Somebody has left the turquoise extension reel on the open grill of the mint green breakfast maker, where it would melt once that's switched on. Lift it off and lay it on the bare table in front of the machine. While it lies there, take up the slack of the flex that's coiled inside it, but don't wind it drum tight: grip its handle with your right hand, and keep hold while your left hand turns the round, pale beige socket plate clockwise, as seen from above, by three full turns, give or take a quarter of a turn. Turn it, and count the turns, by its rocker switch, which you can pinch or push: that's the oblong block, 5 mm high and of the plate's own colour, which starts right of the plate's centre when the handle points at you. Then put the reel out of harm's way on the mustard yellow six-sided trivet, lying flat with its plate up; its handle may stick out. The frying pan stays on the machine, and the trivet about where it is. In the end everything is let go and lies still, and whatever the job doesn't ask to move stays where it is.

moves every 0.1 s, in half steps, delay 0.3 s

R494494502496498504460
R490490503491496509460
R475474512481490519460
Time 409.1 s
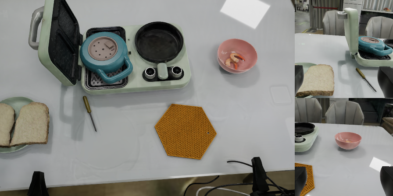C565 R576631275497513599600494504084 L432628266497508600600492503084

R463454522472486528480
R441426538463484540492
R429416550457486545500
R414418563451488547500
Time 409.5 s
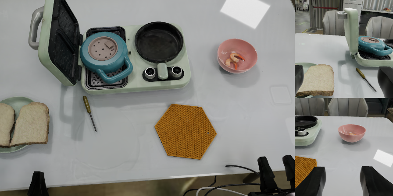C565 R574633276493522597600500507035 L432628266497508600600492503084

R403426572447492547500
R393436579445498545500
R388444585447502539500
R384456587450506535500
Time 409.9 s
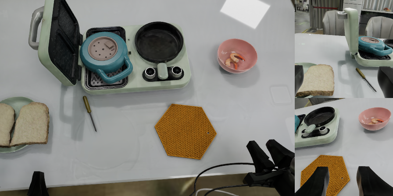C565 R562624283477545586596526511030 L432628266497508600600492503084

R380462587450508531500
R374474584452512531500
R373476578454514531500
R373484574454518529500
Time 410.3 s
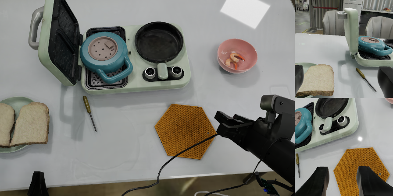C565 R544620297468566568588547496030 L432628266497508600600492503084

R375488570456522527500
R378492566456526527500
R382494563458528527500
R392494559460530528500
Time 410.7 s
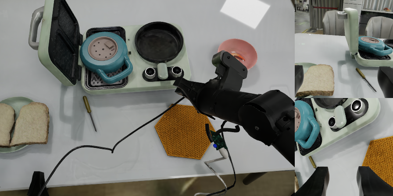C565 R523624312464579549580554472030 L432628266497508600600492503084

R400492554462532526500
R419484543468530524500
R436474532475526522500
R459456517485518517500
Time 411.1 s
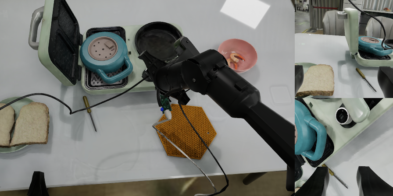C565 R503634325463586534566550444030 L432628266497508600600492503084

R474438506493512516500
R486422493499506512500
R495412488505500510500
R499408484507498508500
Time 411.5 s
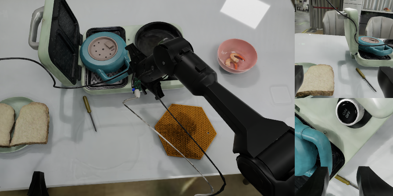C565 R493645333462589525552543426030 L432628266497508600600492503084

R499408484507496508500
R501408484507496508500
R501410484509496509500
R501420486509496509500
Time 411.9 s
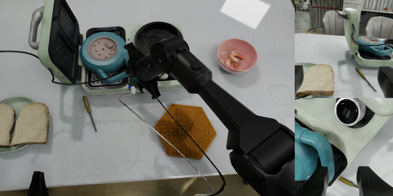C565 R492646334462589524549541423030 L432628266497508600600492503084

R501432490510496507500
R500456494506496504500
R500480496
R500494500
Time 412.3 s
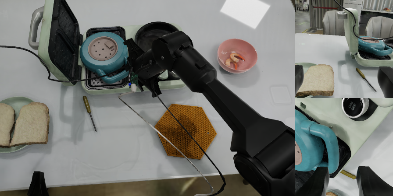C565 R492639333460588525549543424030 L432628266497508600600492503084

hold
hold
hold
R496510504
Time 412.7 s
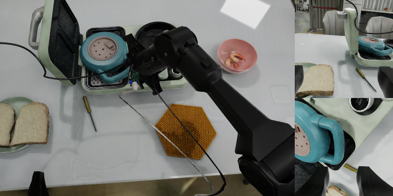C565 R491634332458587526549545426030 L432628266497508600600492503084

R492518507502502502500
R479534515
R471548520504502502500
R473548518
R475542518
R479536517502502504500
R481530517
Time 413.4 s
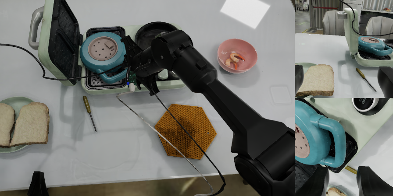C565 R489638334458587527549547426030 L432628266497508600600492503084

R483524517
R485524513
R487518509
R487514509504500502500
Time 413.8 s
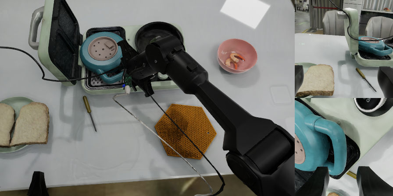C565 R486643335457586527548547426030 L432628266497508600600492503084

R485512511506500502500
R485514511
R487514509
R491510509
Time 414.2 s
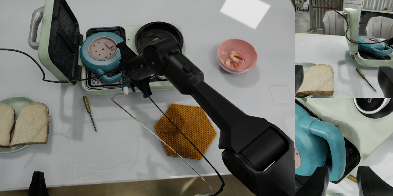C565 R485646336457586527548547426030 L432628266497508600600492503084

R494504508
R496500508
R496500508
R496500508
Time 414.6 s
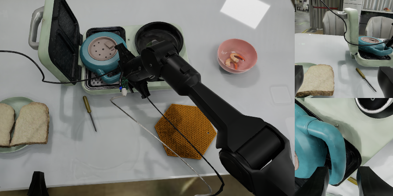C565 R484648337457586527548547426030 L432628266497508600600492503084

R496502506
R498502504
hold
hold
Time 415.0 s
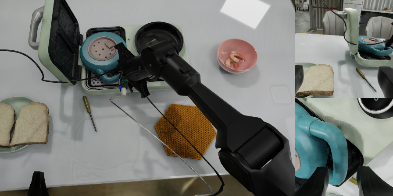C565 R484648337456585528548548427030 L432628266497508600600492503084

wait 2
R496506506
R489510509
R492510507
R494512504
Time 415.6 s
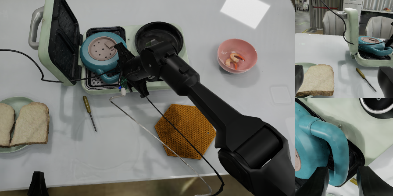C565 R483648338456585529547549427030 L432628266497508600600492503084

R496514502
R496514504
R494514504
R496510502
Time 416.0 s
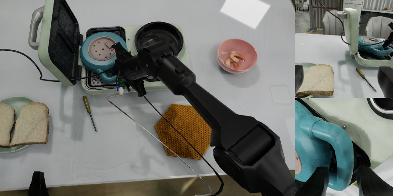C565 R481650339455585529548550428030 L432628266497508600600492503084

R498510500
R500508498
R502506498
R500506498
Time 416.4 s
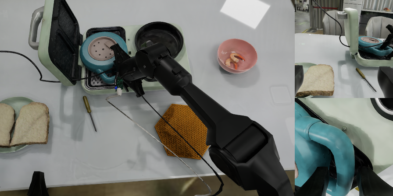C565 R480652340455585529548550428030 L432628266497508600600492503084

R500506498
R502506498
R502506498
R500506498
R500506498
R502504498
R502504498
R502504498
R500504498
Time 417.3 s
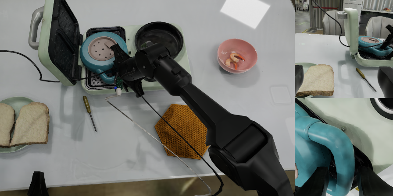C565 R480652340456585529547550427030 L432628266497508600600492503084

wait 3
R502502500500500500494
R502504498500500500494
R502502498500500500486
R500498500502500502488
R500498500500500500489
R502498500500500500490
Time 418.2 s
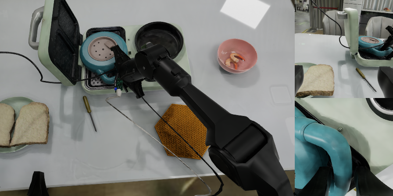C565 R480654340456585529547549427025 L432628266497508600600492503084

R502498500500500500490
hold
hold
R502490500
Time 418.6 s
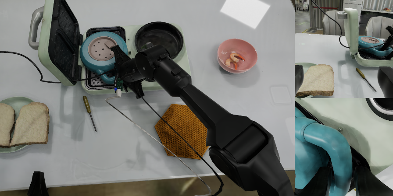C565 R480654340456585529547549427024 L432628266497508600600492503084

R502480498
R504462496
R504444496502500502490
R504438496
R500434500506500504490
R498436504510498507490
R496438508512500507490
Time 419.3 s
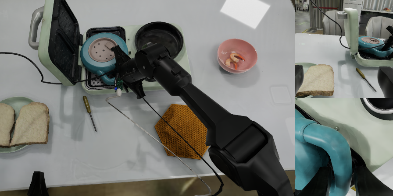C565 R481653338458587526548546425024 L432628266497508600600492503084

R493440512513500509490
R493440512513500509490
R493440512511500509490
R493440512511500509490
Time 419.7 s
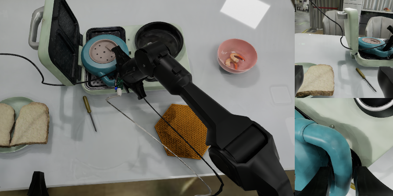C565 R482653337459588524549544424024 L432628266497508600600492503084

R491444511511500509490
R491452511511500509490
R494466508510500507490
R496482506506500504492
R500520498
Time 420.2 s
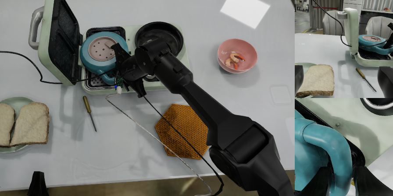C565 R482649338458587526549546426023 L432628266497508600600492503084

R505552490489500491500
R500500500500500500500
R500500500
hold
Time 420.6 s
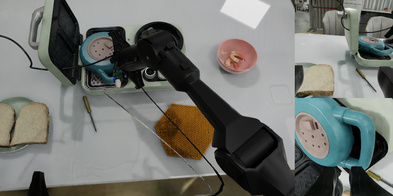C565 R480638341453581534545555430014 L432628266497508600600492503084

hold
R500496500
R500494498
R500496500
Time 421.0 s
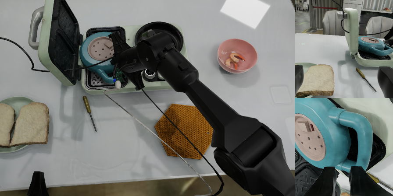C565 R480640341453582534545555430014 L432628266497508600600492503084

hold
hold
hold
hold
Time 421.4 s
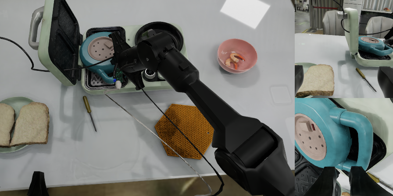C565 R480640341453581534545555430014 L432628266497508600600492503084

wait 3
R511500491498500498517 L504496502496502502460
R519500483498500498517 L510492507490506503460
R542500463500498500509 L521482517477512509460
R560500446 L530466526469518514480
R583500429 L544452541461526522492
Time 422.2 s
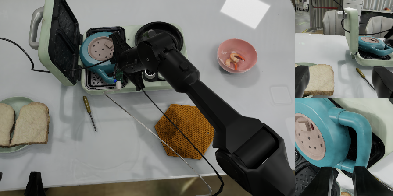C565 R481640340453582533546555430025 L432629267498509600600492503060

R601502422502498502500 L553450555456530529500
R610506415 L562454570454534533500
R610510413 L567458580454536535500
R610516411498498500500 L572466591456536535500
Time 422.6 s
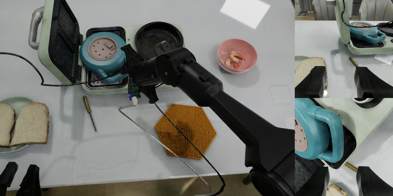C565 R491638328452582532547555431030 L437626271507529596600498494030

R610520409 L578474597456536537500
R608526407496496498500 L586486604458536535500
R608528407494496498500 L588494606462536536500
R606532406492496498500 L588502606466536536500
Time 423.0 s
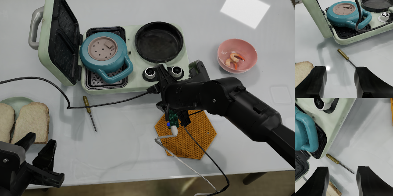C565 R509636312450580534547558433030 L448620284516556581595512472030

R606534404490496497500 L588508606468536536500
R594538408486494497500 L582516601472534534500
R580540413484494497500 L574520595474534532500
R554538433482494499500 L561520588478530529500
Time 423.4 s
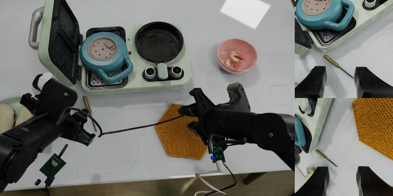C565 R528634298449577537547561436030 L463623304518577561585519451030

R535538448480494499500 L553518581480528527500
R514536469478494501500 L538508567485524523500
R501536480478496503500 L527498550489520519500
R493536486476496502500 L512480527493516514500
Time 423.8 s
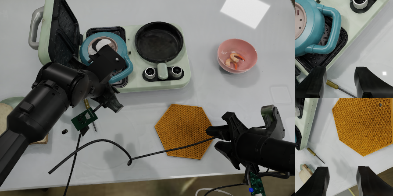C565 R542634286450577539548563439030 L476634323513589543571523433030

R491536487476498504500 L503464512497510510500
R491534487476498504500 L498448496502506506500
R491534487476498504500 L495438486504504502500
R493532490480498503500 L493432482
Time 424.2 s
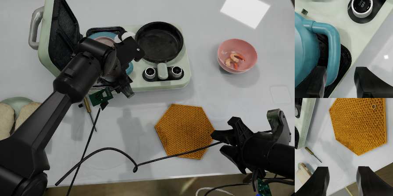C565 R544634284450577539550563440030 L481644335508594533561522424030

R496526494484498501500 L493430480506502500500
R498516498490500499500 L493430480
R498508498 L493432480
L493434482506500500500
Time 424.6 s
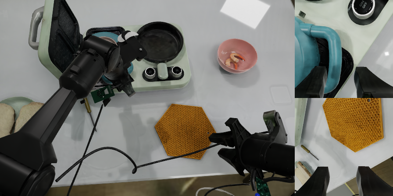C565 R543636283449579533549559436030 L482646336507594532559522422030

L497446488506500498500
L498466494
L498486498
hold
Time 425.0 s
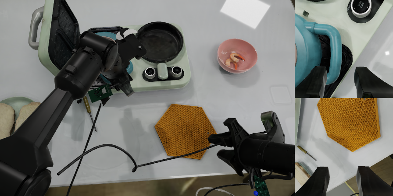C565 R543638283449580531549557434030 L481640334507594533559523422030

hold
hold
L500514506498500502500
L501526510496500504500
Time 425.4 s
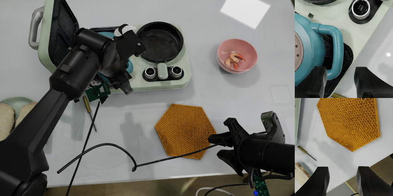C565 R543638283449580531548557433030 L481637334507594534559524423030

L501546518494498506500
L501564522489498509500
L501558518490498507500
L499552514492500505500
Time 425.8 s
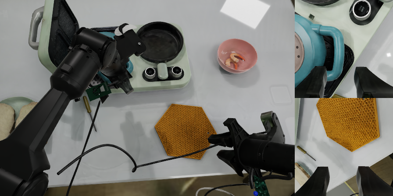C565 R543638283449580531549557434030 L481637334507594534558524422030

L499542512496500504500
L499536512
L499528512
L499524512
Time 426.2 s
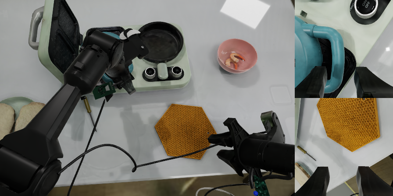C565 R543638283449580531549557434030 L482646337504595530558522421030

L499524510
L499526510
L499528508
L498526506
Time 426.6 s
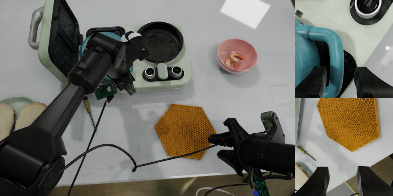C565 R543638283449580531549557434030 L482649338503596529557522421030

L498524504
L498524502
L498520502
L498518502
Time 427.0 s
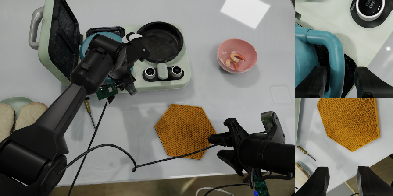C565 R543638283449580531549557434030 L482651339503595530557523421030

L496516500
L498514500
L498514500
L498514500
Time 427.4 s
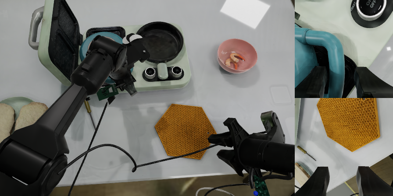C565 R543638283449580531549557434030 L482652339503595530557523421030

L498512500
L498510500
L498506500
hold
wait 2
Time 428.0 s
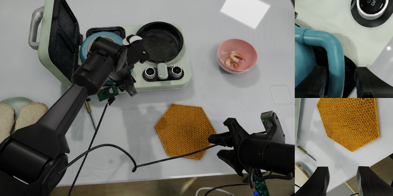C565 R543638283449580531549557434030 L482654339503595530557523421030

hold
L500500502498500500483
L498500504498500500483
L498500502498500500491
L500498500500500500494
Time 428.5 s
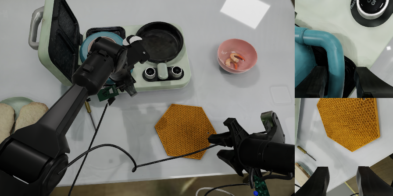C565 R543638283449580531549557434030 L482654339503595530557523421026

L502498500500500500494
L502498500500500500494
L502498500500500500504
hold
L500490500
L500482498
L500464498500500496500
L498448496504502494500
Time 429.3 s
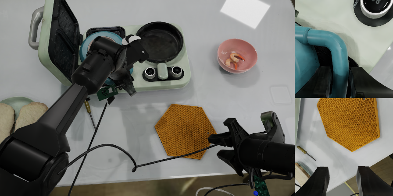C565 R543638283449580531549557434030 L481654340502596529558523422020

L498442496506502492500
L502438500511502491500
L502440504512502493500
L499444510514502495500
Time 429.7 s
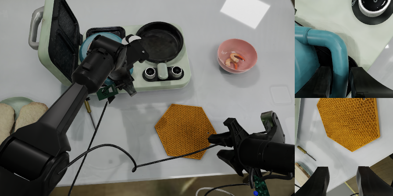C565 R543638283449580531549557434030 L481654339502596527558520421020

L499446512514502495500
L499448512514502495500
L499448512514502495500
L499448512514502495500
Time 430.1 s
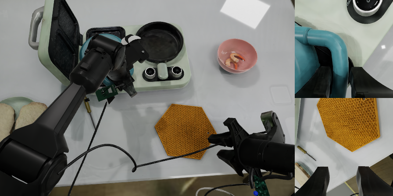C565 R543638283449580531549557434030 L482653337504597526559518421020

L499456514512502497500
L501470512510502499500
L503486508506502498500
L504494506
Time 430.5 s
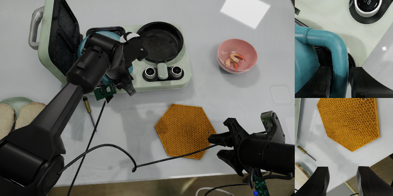C565 R543638283449580531549557434030 L481649338505596528559520422020

L502496504
hold
hold
hold
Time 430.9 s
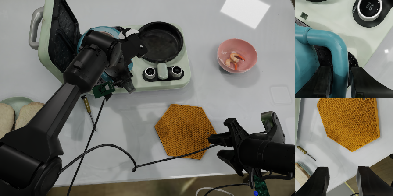C565 R543638283449580531549557434030 L482647339506595530558521422020

L505500488
L508502472500496500500
L518506435498490500500
L528512404494484500500
L538516378494482502500
L540518368494480502500
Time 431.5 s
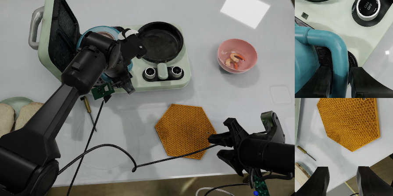C565 R543638283449580531549557434030 L482646337506595532559522422020

L536520366494480502500
L532524366492478503500
L528534370492478503500
L526546373490480505500
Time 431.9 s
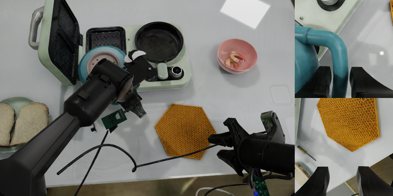C565 R543638283449580531549557434030 L488645317504595531567520428020

L523566383488480505500
L519582389486482503500
L517594395486482503500
L513600397486484505500
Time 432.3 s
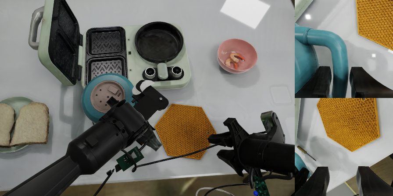C565 R543638283449580531549557434030 L495646297505595530575516436020

L508596412488486507500
L501590426487490509500
L489578451489494513500
L480572469491498517500
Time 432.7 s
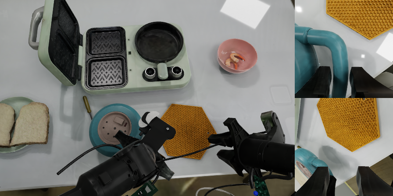C565 R543638283449580531549557434030 L502655280508596527582509443020

L471570480491500521500
L467570484491500523500
L467566484491500523500
L465562484491500523500
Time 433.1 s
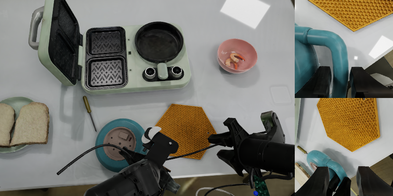C565 R543638283449580531549557434030 L505660275512596526584504447020

L465556484493502524500
L465554484491502523500
L465554484491502523500
L465554484491502523500
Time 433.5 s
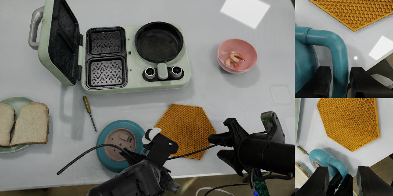C565 R543638283449580531549557434030 L505662275512596526585504447020

L465554484491502523500
L467548484491500521500
L471534486493498516500
L479520489493496510500
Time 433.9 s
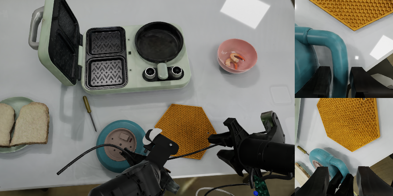C565 R543638283449580531549557434030 L505663275510596526584506446020

L485510491496496506500
L487508491496496506500
L492504496498498504500
L498502498500500500500
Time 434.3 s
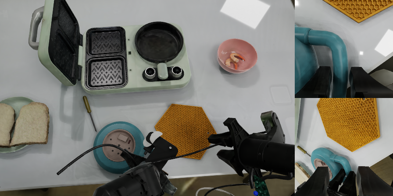C565 R543638283449580531549557434030 L503667274506597524582509444019

L498502498500500500514
L498502498500500502507
hold
L504496502
L508496504
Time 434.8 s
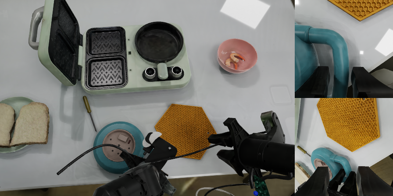C565 R543638283449580531549557434030 L503668273505597524583509444026

L508496504
L508496504
L506490502
L506484500
L504466496
L502448492
L499438492500492494500
L497436492499484492500
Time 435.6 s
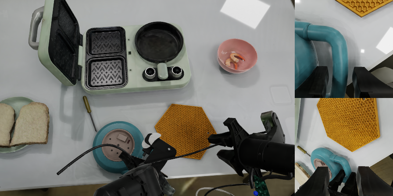C565 R543638283449580531549557434030 L502667273503597523583510445026

L486452495493456490500
L474468502489430487500
R490504495500496500500 L463482508485404483540
R481506491498494500500 L457488513483388481540
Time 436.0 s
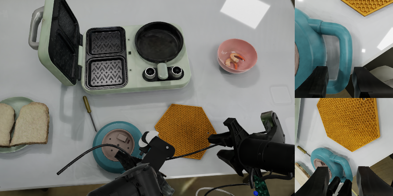C565 R543638283449580531549557434030 L500660272502597523585511449026

R459514481496488498500 L457490515481376481540
R442520474496484494500 L457492513479372481524
R420528465495478492500 L457494513479370481512
R404532460495472490500 L455496511477368481500
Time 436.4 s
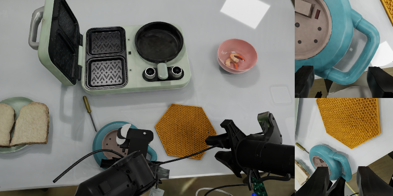C565 R541638281448580528551556435030 L493658273497599516600504497065

R402536464495474492500 L455496511477370483500
R404540468497476492500 L457498509477374483500
R417546483500484494500 L461496508479384483500
R426550493502488496500 L464496506481394485500
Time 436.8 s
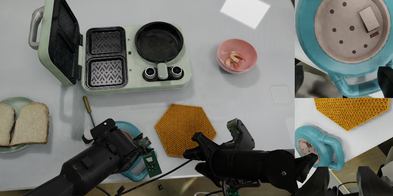C565 R527643274448584516563550441030 L484658276497600504576500564083

R445548507504494498500 L472498500483420487500
R457544513 L482498495487444489500
R471530514508500502500 L495498490491470491500
R479516513508500504500 L503498488492484494500
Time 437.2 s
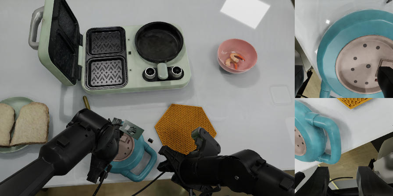C565 R514653269451587507572544447030 L477658280504600497523502597083

R489504509508500502500 L507498486494492496500
R496498506506500502500 L509498489494496496500
R500494504 L509498489494496496500
R502492506 L507498488494496496500
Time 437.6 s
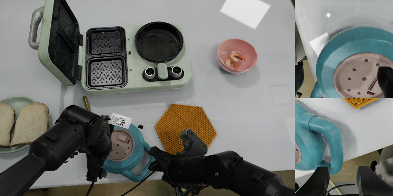C565 R509659270451587507572545447030 L474658280506600495507505600083

R502492506506500502500 L507498488494498496500
R502492506506500502500 L504498492
R502492504 L502498494
R502494502
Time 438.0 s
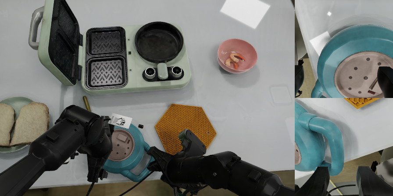C565 R508659270451587507572545447030 L475658280507600494506506600083

R502496500
R502496500
hold
hold
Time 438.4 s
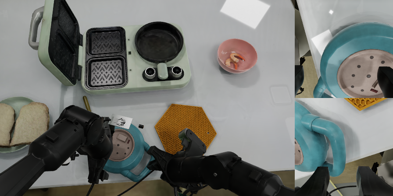C565 R508659271450586509571546447030 L475658279508599492505507600083

hold
hold
hold
R492508503 L500506502
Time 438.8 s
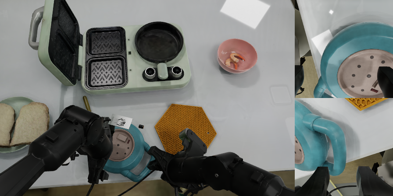C565 R509658271450586509571547448030 L475658279508599492505507600083

R482518507502502500500 L502512502500498500500
R475528508 L502520504
R473532508 L504524504
R475530508 L504526506
R482518507 L504522506
R484514507 L504514506
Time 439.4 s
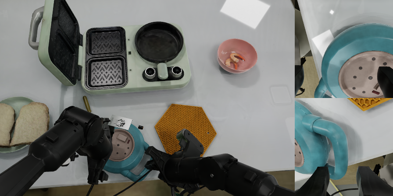C565 R507661272450586510571547448030 L475659278508599492505508600083

R486514505 L504510506
R486516505 L504510504
R484516503 L504510504
R486512503 L504508504
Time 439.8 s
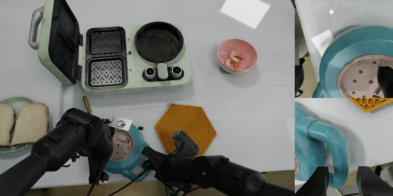C565 R504664272450586511570547447030 L475660278509599492504508600083

R488510501 L502506504
R490510501 L502504502
R492508499
R492506498
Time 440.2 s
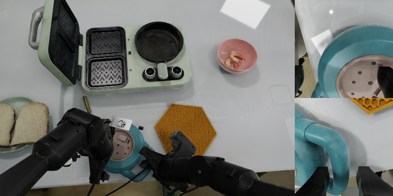C565 R503667273450586511570548447030 L475661279509599492504507600083

R494502498
R494502498
R494502498
R496502498
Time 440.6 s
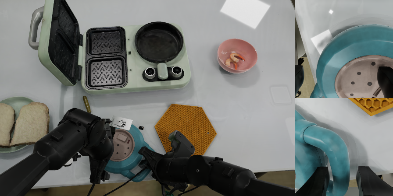C565 R503668273450586511570548447030 L475662279509599492504507600083

R496500498
R496500498
hold
hold
hold
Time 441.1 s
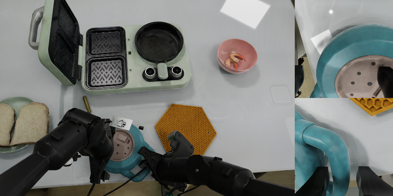C565 R502668273450586511570548447030 L475662279509599492504507600083

hold
R500500498500500500490
R500500500502500500490
R500500500502500500494
hold
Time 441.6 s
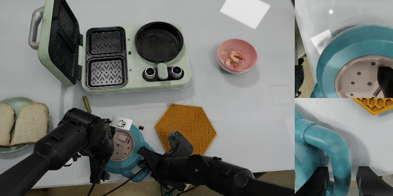C565 R502668273450586511570548447028 L475662279509599492504507600083

L507500508
L515500515
R500500498500500500506 L517498523504524496500
L516496525508546493500
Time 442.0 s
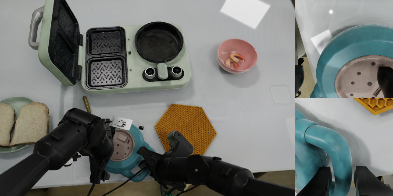C565 R502668274450586511570548447024 L475662279509599492504507600083

L505506514506588492500
L496514508502616492500
L492522503498638494500
L488528497494646496500
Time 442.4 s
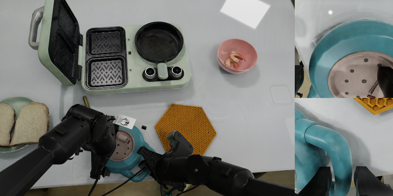C565 R502668273450586511570548447024 L476662282509599492518506598083

L492528498492648496500
L494530496490650497500
L500530494490650497500
L502530492490650497500
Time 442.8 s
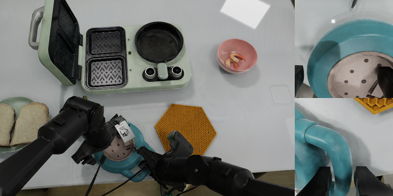C565 R502668273450586511570548447024 L473663287507599491576501565083

L507530490490648499500
L509530489492650499500
L511528487494650502500
L513528485494650502500
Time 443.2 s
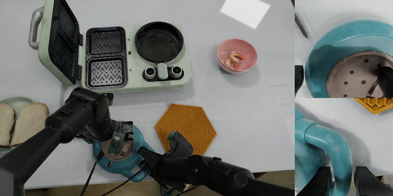C565 R502668273450586511570548447024 L474664293505600493600495493083

L515526483496650504500
L513526481498650504500
L505526478496618506500
L495526478496586508500
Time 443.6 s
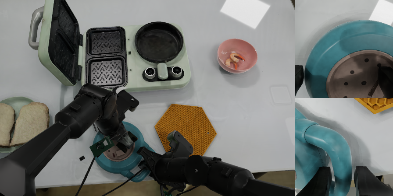C565 R502668273450586511570548447025 L479664297505600496567494426083

L505514490498544502500
L522500503500516496500
L508488506498490496500
L491476509498472498500
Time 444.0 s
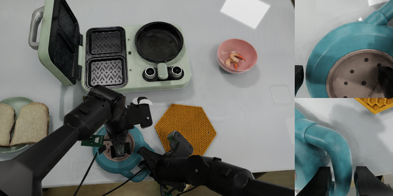C565 R502668273450586511570548447024 L484663297505600498513497401083

L468474502494424500500
L448472497494384502500
L445474483494356504500
L448476469494348504500
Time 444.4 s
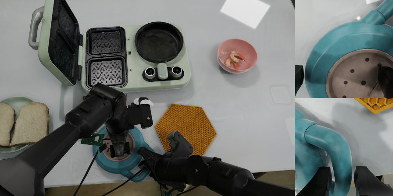C565 R502668273450586511570548447024 L483664297504600496518495402083

L463478458496348506500
L475480452496348508500
L493480449495348510500
L503480446495348512500
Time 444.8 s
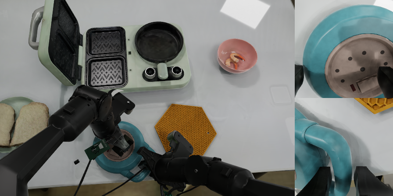C565 R502668273450586511570548447024 L475662292504600492581492442083

L521482445493350512500
L532484444489350513500
L543486449487350511500
L553488453485350511500
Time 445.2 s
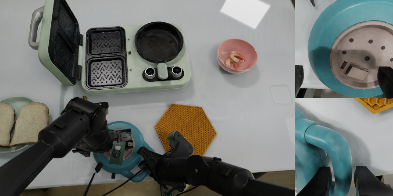C565 R502668273450586511570548447024 L474661283504599490597499525083

L554492465486362507500
L554494473486376505500
L535502486492422503500
L520508495496462502500
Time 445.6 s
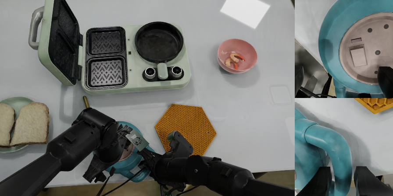C565 R502668273450586511570548447024 L481660275505599488547508588083

L510506501500488500500
L506502500
L504500498
L504500496
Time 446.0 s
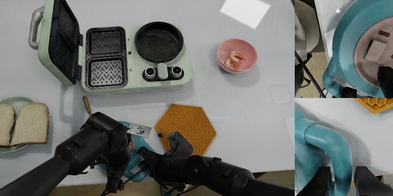C565 R502668273450586511570548447024 L486661273508599487505513599083

L502500496
L502500496
hold
hold
hold
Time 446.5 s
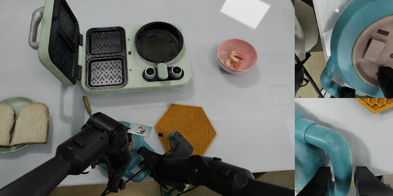C565 R502668273450586511570548447024 L486661273508599487505513599083

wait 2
L495498490
L489498481498502500500
L467500478498524502500
L447502477498548504500
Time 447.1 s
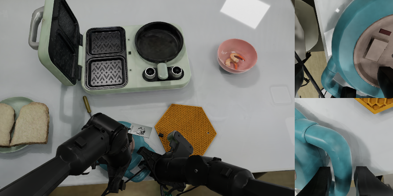C565 R502668273450586511570548447024 L486661273508599487504513599083

L419510489500590504500
L394518501502620506500
L386522525506638506500
L387524545508644504500
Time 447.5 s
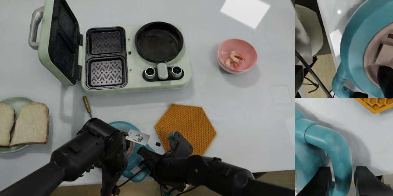C565 R502668273450586511570548447024 L483661270507599485520513597083

L403522570512646503500
L420522591516646501500
L447520607520646501500
L470518620522648499500
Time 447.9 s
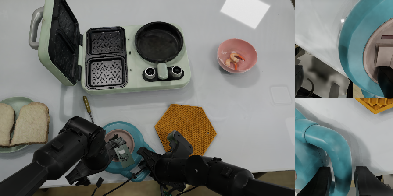C565 R502668273450586511570548447024 L470662273501599487581507558083

L498516626524648498500
L516512629526648496500
L544512623528646494500
L567510616529644492500
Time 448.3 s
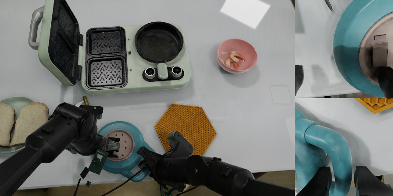C565 R502668273450586512570548447025 L463663285498600493598500481083

L590510596529642488500
L609510577525640486500
L623512548521640483500
L633514522517640483500
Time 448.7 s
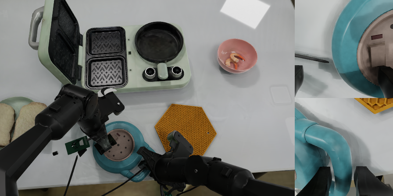C565 R502668273450586512570548447025 L467663299500600499551499414083

L616516503513606483500
L597518492507574484500
L545510483503536490500
L503500478500516496500
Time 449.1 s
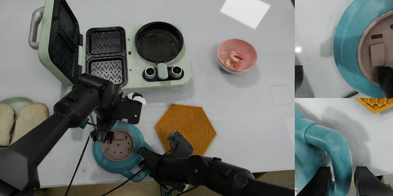C565 R502668273450586512570548447025 L479663307506600504474505404083

L491490479496490498500
L487480483494474498500
L471478490490428499500
L454476497490392499500
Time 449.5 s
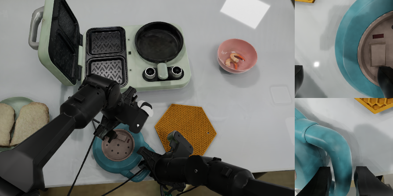C565 R502668273450586512570548447025 L483662307510599505451510413083

L444476498492366501500
L440478496494360504500
L440480490494358504500
L437482484494358506500
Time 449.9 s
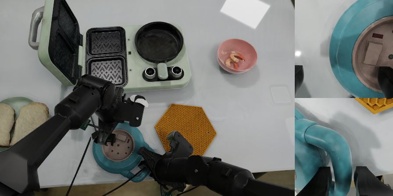C565 R502668273450586511570548447024 L478662304507600501489502401083

L443482474494358506500
L450482465494360506500
L463482458494360506500
L471484452494360506500
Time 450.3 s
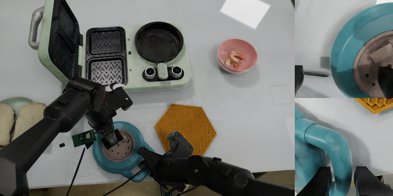C565 R502668273450586511570548447024 L470662300502600497564496423083

L483484449494358504500
L493486447494358504500
L511488449494358502500
L523490451494358502500
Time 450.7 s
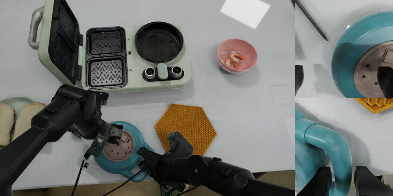C565 R502668273450586511570548447024 L465661292501600492600498491083

L539492460494358502500
L546494469496358502500
L547496481496370504500
L545498489496384504500
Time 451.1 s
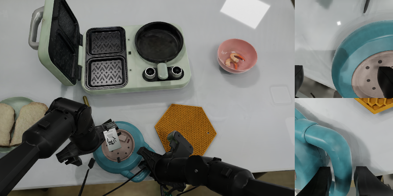C565 R502668273450586511570548447024 L467660282505599489575504566083

L528504498498428502500
L514510503500464500500
L504510504502490500500
L500508504
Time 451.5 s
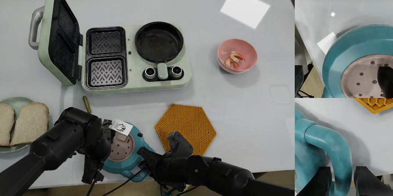C565 R502668273450586511570548447024 L474661278508599491514508599083

L500506504
L500504504
L500504504
L500502502
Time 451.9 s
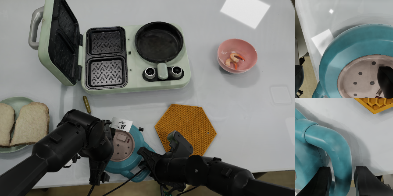C565 R502668273450586511570548447024 L475661278509599492505507600083

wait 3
L503500510
L511500517
L512498525506522496500
L510496529510546493500
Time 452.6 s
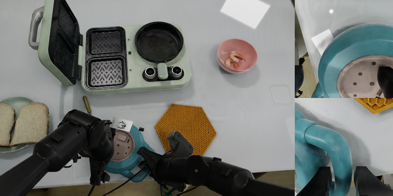C565 R502668273450586511570548447024 L476662278509599492505508600083

L499506520506588492500
L495514516504620492500
L491522511500640494500
L490528505494648494500
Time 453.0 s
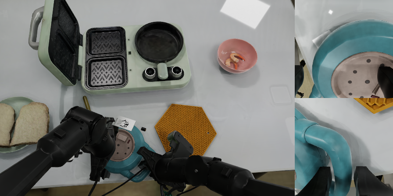C565 R502668273450586511570548446024 L476662281509599492517506598083

L494530504492650494500
L498530502492650494500
L504530498492650496500
L508530497490650495500
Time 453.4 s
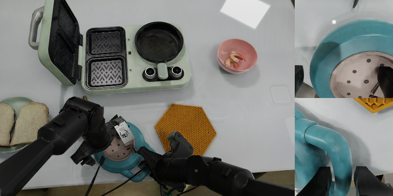C565 R502668273450586511569548446024 L473663286506599491577501564083

L512530493490650497500
L515530491490650499500
L517528487492650499500
L519528483494650502500
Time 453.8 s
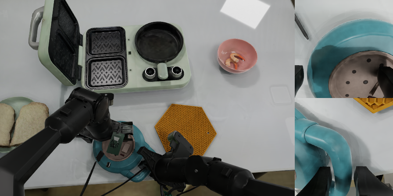C565 R502668273450586511569548446024 L474664293504600493599495491083

L519528479494650502500
L519526477496650502500
L510528473494618504500
L500528472494586506500
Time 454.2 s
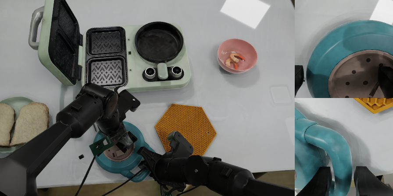C565 R502668273450586511570548447024 L479664297503600496564495423083

L507514486496542500500
L520500501498516494500
L506488504496488494500
L492478507496470496500
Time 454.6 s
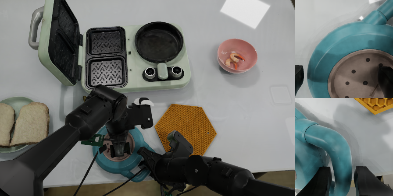C565 R502668273450586512570548448024 L484663297504600499510498400083

L468476502494422498500
L450472495492382499500
L443474482492354501500
L446474469494346504500
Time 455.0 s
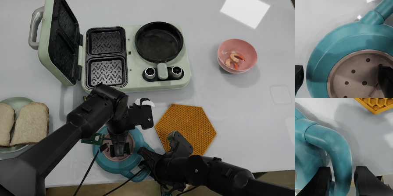C565 R502668273450586512570548448024 L483664297504600496514496401083

L461476455494346506500
L471478450496346508500
L487478447496346508500
L502480444495346510500
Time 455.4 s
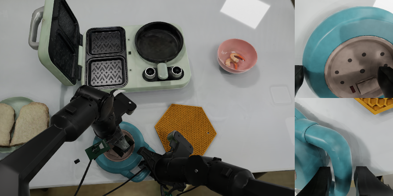C565 R502668273450586512570548448024 L475663292503600492580493440083

L520482443493348510500
L532482444491348511500
L545486449487348509500
L553488453485346509500
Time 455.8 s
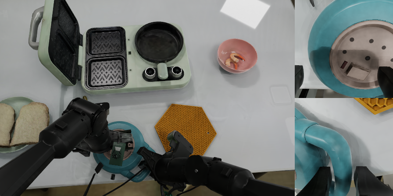C565 R502668273450586512570548448024 L474661283503599490597499523083

L554490463484360505500
L552494473486374503500
L535500486490422501500
L520508493494460502500
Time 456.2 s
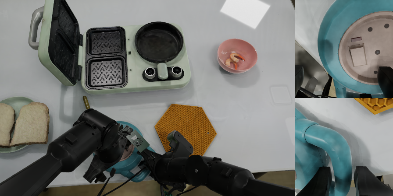C565 R502668273450586512570548447024 L481660275505599488547508588083

L510504499498488498500
L508500501
L506496500
L504496498
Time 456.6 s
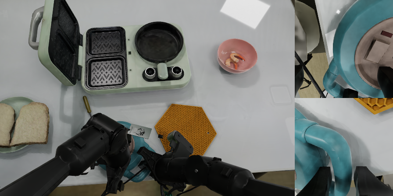C565 R502668273450586512570548447024 L486661273507599486506513599083

L502496498
L502496498
L502496498
hold
hold
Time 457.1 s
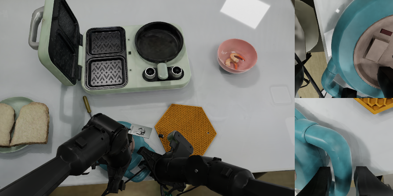C565 R502668273450586512570548447024 L486661273508599487505513599083

hold
L493498492500504500500
L483498481500506500500
L461502478500528504500
L443504478500548506500
L418512493502588506500
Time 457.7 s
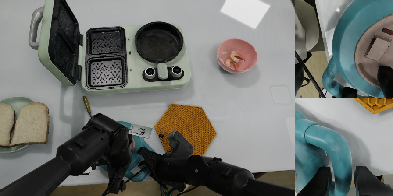C565 R502668273450586512570548447024 L486661272508599486505513599083

L393518505504618506500
L388522529506638504500
L389526547508642504500
L407524572514644503500
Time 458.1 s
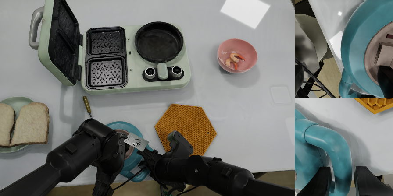C565 R502668273450586512570548447024 L480661269506599485537512592083

L424524593518646501500
L451520609520646499500
L474518621524646500500
L500516624526646498500
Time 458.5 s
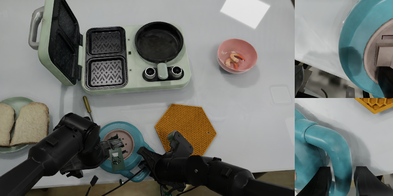C565 R502668273450586512570548447024 L467662276499599488592505539083

L520514628528644496500
L549512619528644494500
L571512611529642492500
L592512592527640490500
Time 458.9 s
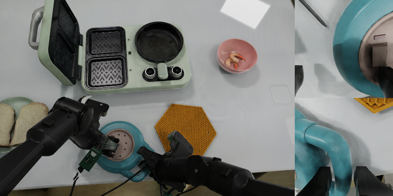C565 R502668273450586512569548446024 L463663289498600495591499459084

L610512573523640485500
L624514542519638483500
L633514516515638483500
L614516499511606485500
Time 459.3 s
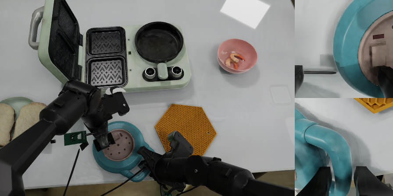C565 R502668273450586512569548446024 L469663303501600501531501405084

L595520486507574486500
L543510479502536492500
L500502476500516498500
L487492477496490498500
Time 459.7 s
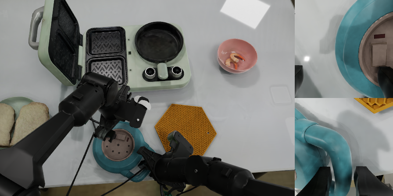C565 R502668273450586512569548446024 L482662307508600504460507409084

L485480483494472498500
L469478490492428499500
L456476499492390499500
L446478501492366501500
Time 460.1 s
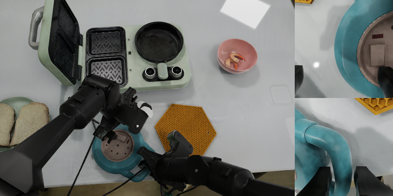C565 R502668274450586512571548448024 L483662306510599504452508413083

L440482498494358504500
L437486490494356506500
L439488480494358508500
L446488469494358506500
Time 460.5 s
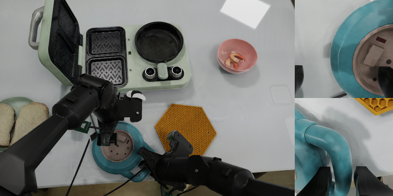C565 R502668273450586512571548449024 L477661304506600500507500400083

L452490461494358506500
L463490454492358505500
L471490450492358505500
L485490447492358503500
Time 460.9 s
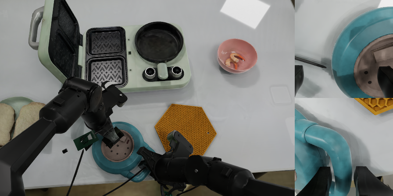C565 R502668273450586512570548448024 L469661299502600496577496436083

L496492444492358503500
L513494445492356501500
L525496447492356501500
L539498456494356504500
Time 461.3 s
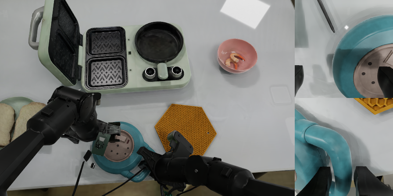C565 R502668273450586512570548447024 L465660290502600491599499510083

L546500465494356504500
L548502477496370504500
L545504485496384504500
L530510494498426502500
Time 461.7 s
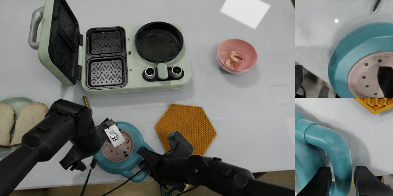C565 R502668273450586512570548447024 L469660281506599489561505579083

L514516499500462502500
L504514502500488500500
L502512500
L500510500
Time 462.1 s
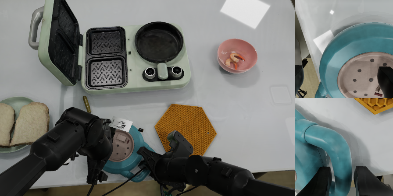C565 R502668273450586512570548447024 L475660278509599492508507599083

L500510500
L498510500
L498510500
L498506500
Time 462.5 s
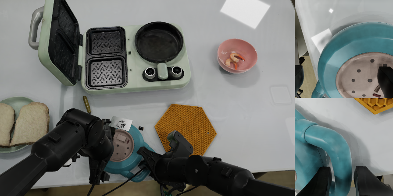C565 R502668273450586512570548447024 L476661279510599492505507600083

hold
hold
hold
L506500506
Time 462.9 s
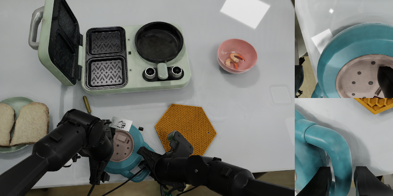C565 R502668273450586512570548447024 L475662278509599492505507600083

L511500515
L513498523506522496500
L514496527510546493500
L503506518506588492500
L495514514504618494500
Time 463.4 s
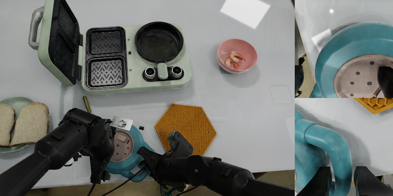C565 R502668273450586512570548447024 L476662279509599492505508600083

L491522509500638494500
L490528503496646496500
L494528502492648496500
L498530500492650496500
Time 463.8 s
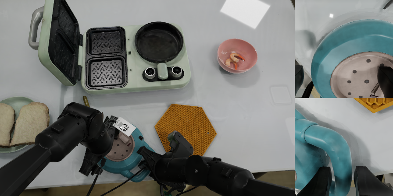C565 R502668273450586511569548446024 L474663283508599491547504588083

L504530496490650495500
L508530495490650497500
L512528493490650497500
L515528489490650499500
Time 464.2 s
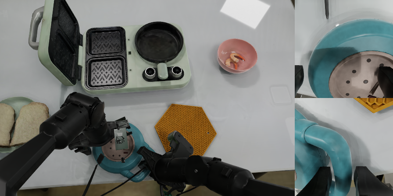C565 R502668273450586511569548446024 L472663290505600492595498531083

L517528485492650501500
L517528483494648502500
L519526479496648502500
L519526477498648504500
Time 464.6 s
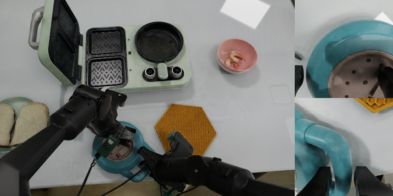C565 R502668273450586511570548446024 L475664295504600494589494455083

L512526475496618506500
L500528474494586508500
L509514487496544502500
L522500501498516494500
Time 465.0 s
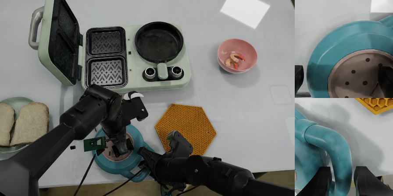C565 R502668273450586512570548448024 L482663297504600498533497406083

L506488504496488496500
L492476507496470498500
L468474502494422500500
L450472495492384499500
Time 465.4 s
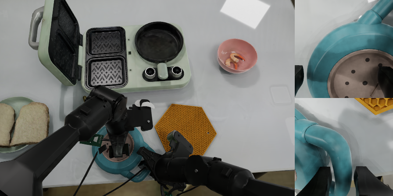C565 R502668273450586512570548448024 L484663297504600498508497400083

L445472483494356502500
L450474471494348504500
L465476458496346506500
L475478450496346508500
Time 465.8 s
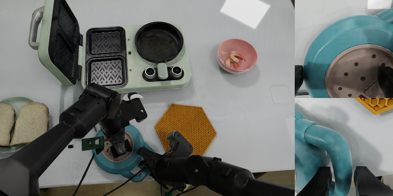C565 R502668273450586512570548448024 L479663295503600494548493413083

L491478447495346510500
L505478446495348510500
L521480445493348512500
L532482444491348511500
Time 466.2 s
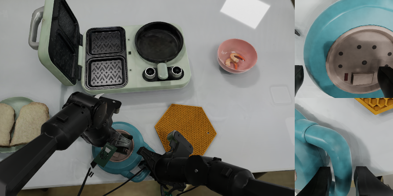C565 R502668273450586512570548448024 L472662287503599490598495481083

L545484449487348511500
L553486453485348509500
L556490465486362507500
L554492475486376505500
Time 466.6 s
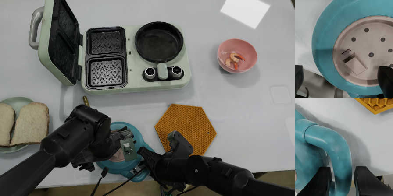C565 R502668273450586512570548447024 L476660278503599489579504561083

L537498488492422503500
L520506495496460502500
L510504501498488500500
L506500500
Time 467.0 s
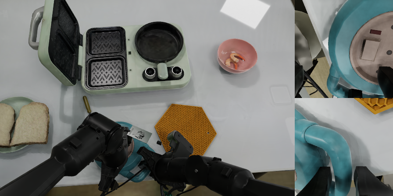C565 R502668273450586512570548447024 L484660273507599487516512598083

L504498498
L504496500
L504496500
L504496500
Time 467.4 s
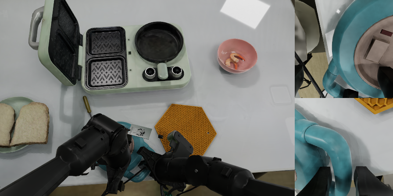C565 R502668273450586512570548447024 L486661272507599486505513599083

L504496500
L504496500
L502496500
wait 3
L491498489500502500500
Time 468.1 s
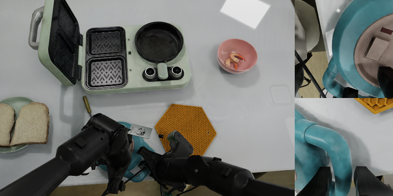C565 R502668273450586512570548447024 L486661272508599486505513599083

L483500479500506500500
L459502475500528502500
L443506476500550504500
L418512493502588504500
L393518507504618504500
L388522529508636504500
L389526547510642505500
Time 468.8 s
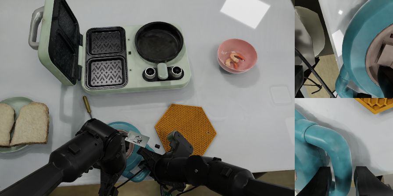C565 R502668273450586512570548447024 L482661269507599484522514597083

L405524570514642503500
L422522589518644501500
L447520605520644499500
L471518618522644497500
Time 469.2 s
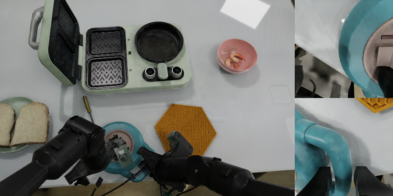C565 R502668273450586512570548447024 L470662273500599486582508557084

L496516624524644498500
L516514627528644496500
L543512619528642494500
L565510612529640490500
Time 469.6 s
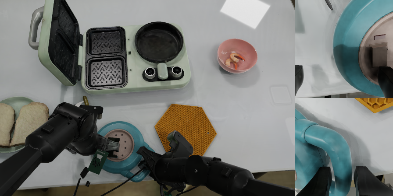C565 R502668273450586512569548446024 L463663285498600492598500481084

L586510594529640488500
L605510577525638486500
L619512548521638483500
L631514524517638483500
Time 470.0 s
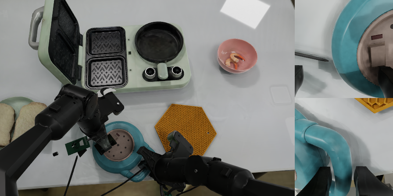C565 R502668273450586512569548446024 L466663299499600499553499415084

L614514505513604483500
L595516492507572484500
L569518488503532486500
L555520487501510486500
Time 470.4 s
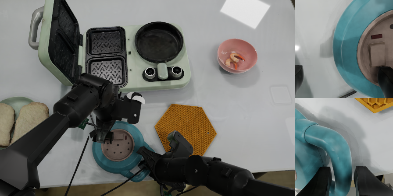C565 R502668273450586512569548446024 L478663306505600503476504403084

L545522487499498488500
L541522487497496490500
L539522486497496490500
L537522486497494490500
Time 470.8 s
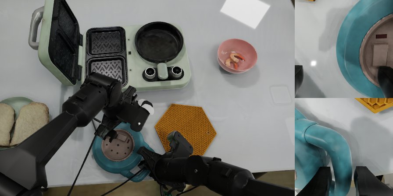C565 R502668273450586512570548447024 L484662307509600504453508412084

L537524486497494490500
L537524486497494490500
L511514487496492494500
L487504487496492500500
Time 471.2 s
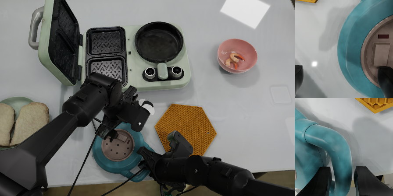C565 R502668273450586512570548447024 L484662307509599504453508412084

L489490485496492498500
L491474485496492498500
L483464483500494496500
L475456480504496494500
R500500500496504500500 L461444476512496493500
R500500500494504498500 L448438469518498493500
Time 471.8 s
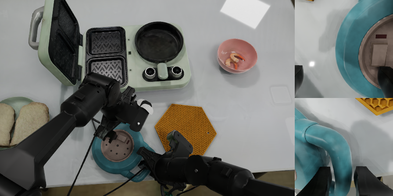C565 R502668274450586512571549449024 L483662306509600502455506411084

R500500500494502496500 L450442473520498493500
R500500500492502494500 L450450467522498493500
R500500502493502492500 L450456461524498496500
R498500502491502491500 L447460455524500498500
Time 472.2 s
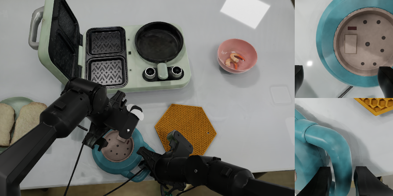C565 R502668274451586511571548448024 L477655299510599503457507410084

R498500502492502494500 L464470474520500499500
R498500500493502492500 L463474478520500501500
R498500502493502492500 L463476478520500501500
R498500502493504492500 L461478476520500501500
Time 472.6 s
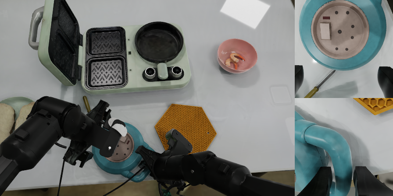C565 R502668273454589508573543447023 L469648290512599511458515411084

R498502502493502492500 L465480482518500501500
R498502500492502494500 L471484488516500501500
R498502500494502496500 L480490501514500501500
R500502500494504494500 L484492503514500501500
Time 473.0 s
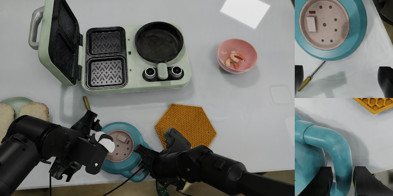C565 R502667273458591505575537445022 L464645283512598517458520412084

R500502500494504494500 L484494505512500503500
R498500502494504494500 L484494505512500503500
R498502502492504494500 L484494505512500501500
R498502500492504494500 L484494503512500501500
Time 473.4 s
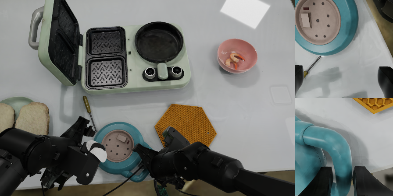C565 R502667273461592503576534445021 L461643280512597520458523412084

R498500500492504494500 L484496503512500501500
R500500500494504494500 L490496507510500503500
R498500502495502492500 L491498513508500502500
R498500502491502489500 L495500516508500502500
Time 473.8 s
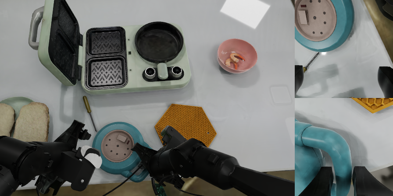C565 R502668273465594501577529444021 L459642278511597522458525413084

R498498502491504489500 L495502516508500501500
R498498502494504494500 L495502516506500500500
R498498502496504498500 L495502516506500500500
L497500514506500500500
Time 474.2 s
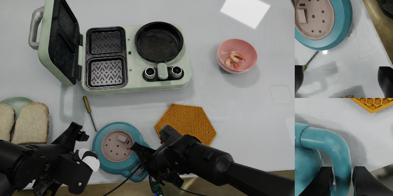C565 R502668273470595497579523443021 L458641277511597523458526413084

R498496502 L499502512
R498496502 L499502508
R498496502 L500502504
hold
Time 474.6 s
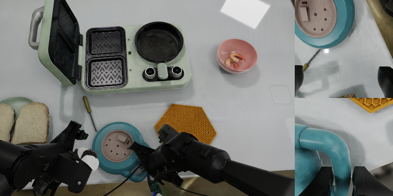C565 R502668273472596496579521443021 L458641278511596525458528413084

hold
hold
hold
hold
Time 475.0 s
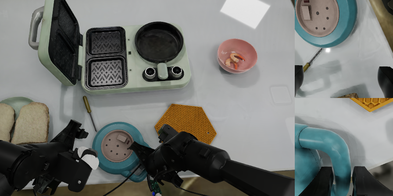C565 R502668273472596495579520442021 L458641279511596526458529414084

hold
R498502500500500500490
hold
R498502500500500500494
R500502500500500500494
R500496500500500500494
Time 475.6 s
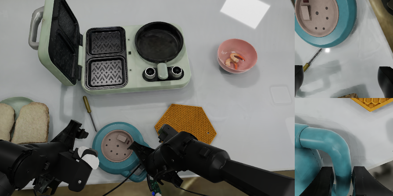C565 R502668273472596495579520442019 L458641279511596526458528414084

R500490500500502500504
R500474500
R498458502
R498456502
R496454506
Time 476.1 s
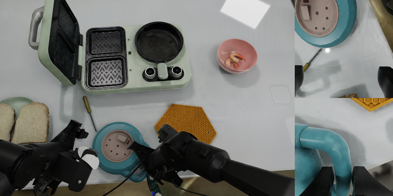C565 R502667273472596495579520442019 L458641279511596526458528414084

R491462509508498506500
R487466511509498509500
R485468513509498511500
R485470513509500511500
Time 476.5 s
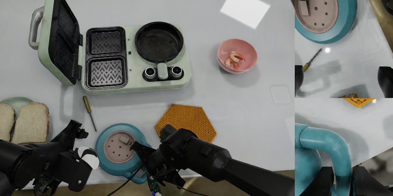C565 R504665271477597492579514440019 L458641279511596526458528414084

R485470513509500511500
R485470513509500511500
R485476513507500508500
R487484511506500506500
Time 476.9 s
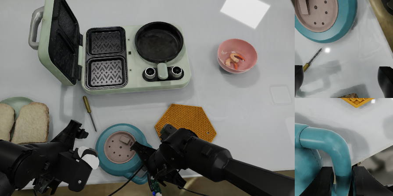C565 R504664271477597492579514441019 L458641279511596526458528414084

R492492507504500504500
R494496504
R496498504
R498498502
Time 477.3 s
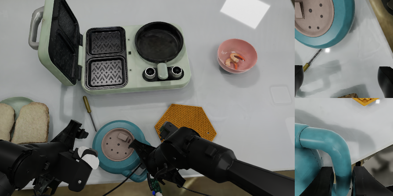C565 R503662272474596494579518441019 L458641279511596526458528414084

R498500502
hold
R512500505
R528500508
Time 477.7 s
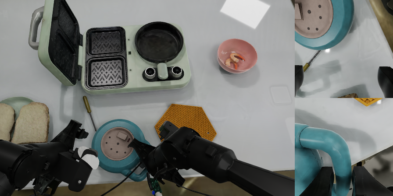C565 R503661273473596495579519441019 L458641279511596526458528414084

R563500516500504500500
R595504522498508498500
R617508527496510498500
R622508528496510498500
R627508524494508498500
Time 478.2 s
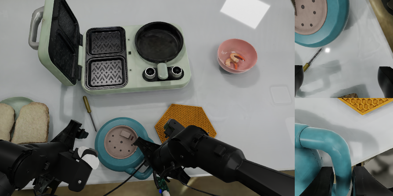C565 R508660275472596496579520442019 L458641279511596526458528414084

R627510520492508498500
R625514514490506497500
R622516510490506499500
R600524502488504499500
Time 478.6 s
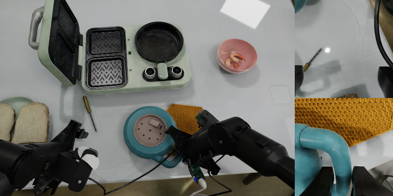C565 R527659282472596500575522438019 L458641279511596526458528414084

R580530497486504499500
R549536487484502501500
R529538480484500501500
R512542475482500501500
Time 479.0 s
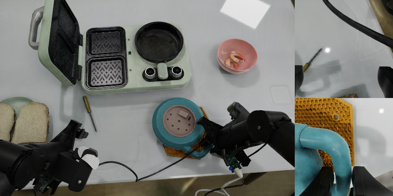C565 R545660288472596503573523436019 L458641279511596526458528414084

R504542474482502501500
R502538476482504503500
R500534476484504503500
R500528476484504503500
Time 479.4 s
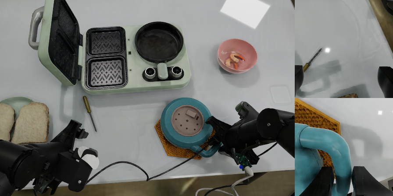C565 R550662288473596503575523437019 L458641279511596526458528414084

R500524476484504501500
R500524474482504501500
R500522474482504501500
R500522474482504501500
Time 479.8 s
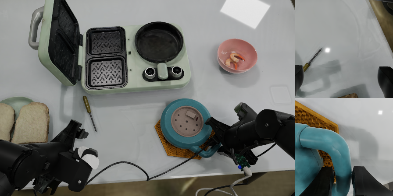C565 R550664289472596503574523437019 L458641279511596526458528414084

R500518476486504501500
R499512482490502501500
R501506488494502502500
R501504490
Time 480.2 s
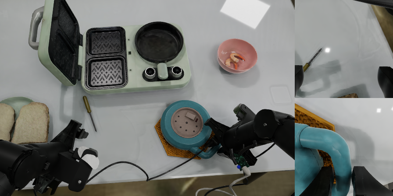C565 R551666288473596500574521436019 L458641279511596526458528414084

R501504490
R501502492
R501502492
R501502492
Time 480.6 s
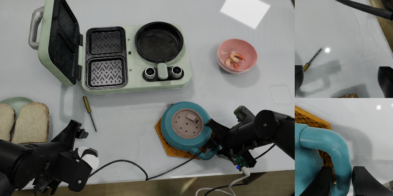C565 R550666287472596499572521434019 L458641279511596526458528414084

R500502494
R500502494
R500502494
R500502496
R500502496
R500502496
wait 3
R500502498498498500514
R500502498498498500507
hold
R502500506
R502500506
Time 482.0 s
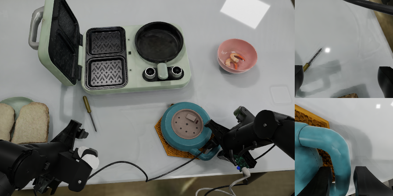C565 R550666286471596497573520435026 L458641279511596526458528414084

R502500506
R502500506
R502498506495500492500
R504496506489498483500
R504488506491498485500
R502484502495498490500
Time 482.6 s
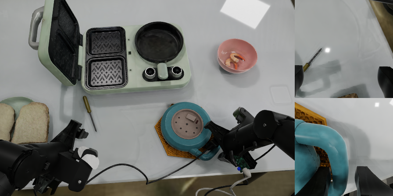C565 R550666285472596496573519435027 L458641279511596526458528414084

R504470500
R508458502
R512442503502498500500
R514428503
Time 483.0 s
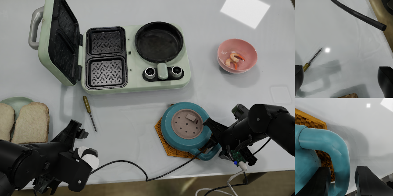C565 R551665286478597492574511433027 L458641279511596526458528414084

R518420501508500506512
R520414499509502509512
R516428497511502509506
R508440499509502511500
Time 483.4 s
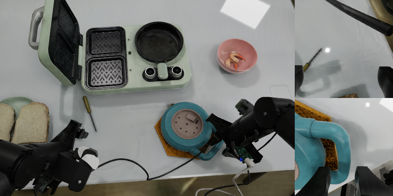C565 R552657287477597491574511434029 L458641279511596526458528414084

R502462500507502508500
R500478502504500504500
R498486502
R498488502
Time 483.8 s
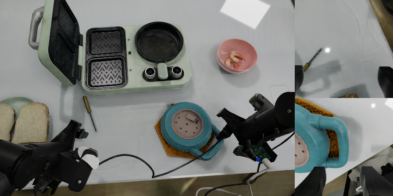C565 R555648286474596496573517433038 L458641279511596526458528414084

R498488504
R498488504
R498490502
R498494500
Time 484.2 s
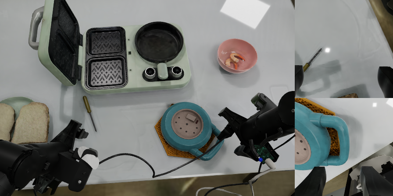C565 R555647286473596496572517433038 L458641279511596526458528414084

hold
hold
hold
hold
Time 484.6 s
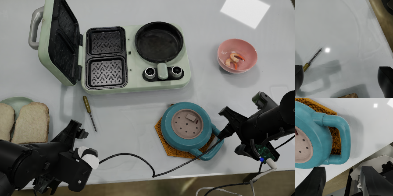C565 R554646286473596497573518434038 L458641279511596526458528414084

hold
hold
hold
hold
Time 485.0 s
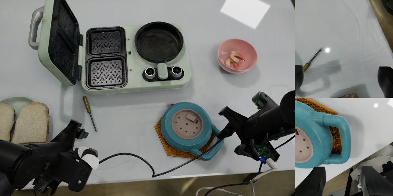C565 R554646286472596497572519434038 L458641279511596526458528414084

hold
hold
hold
hold
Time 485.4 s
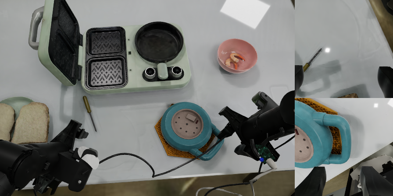C565 R554646286472596497572519434038 L458641279511596526458528414084

hold
hold
hold
hold
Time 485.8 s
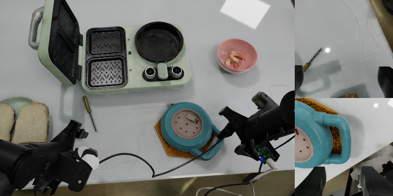C565 R554646286472596497572519434038 L458641279511596526458528414084

done
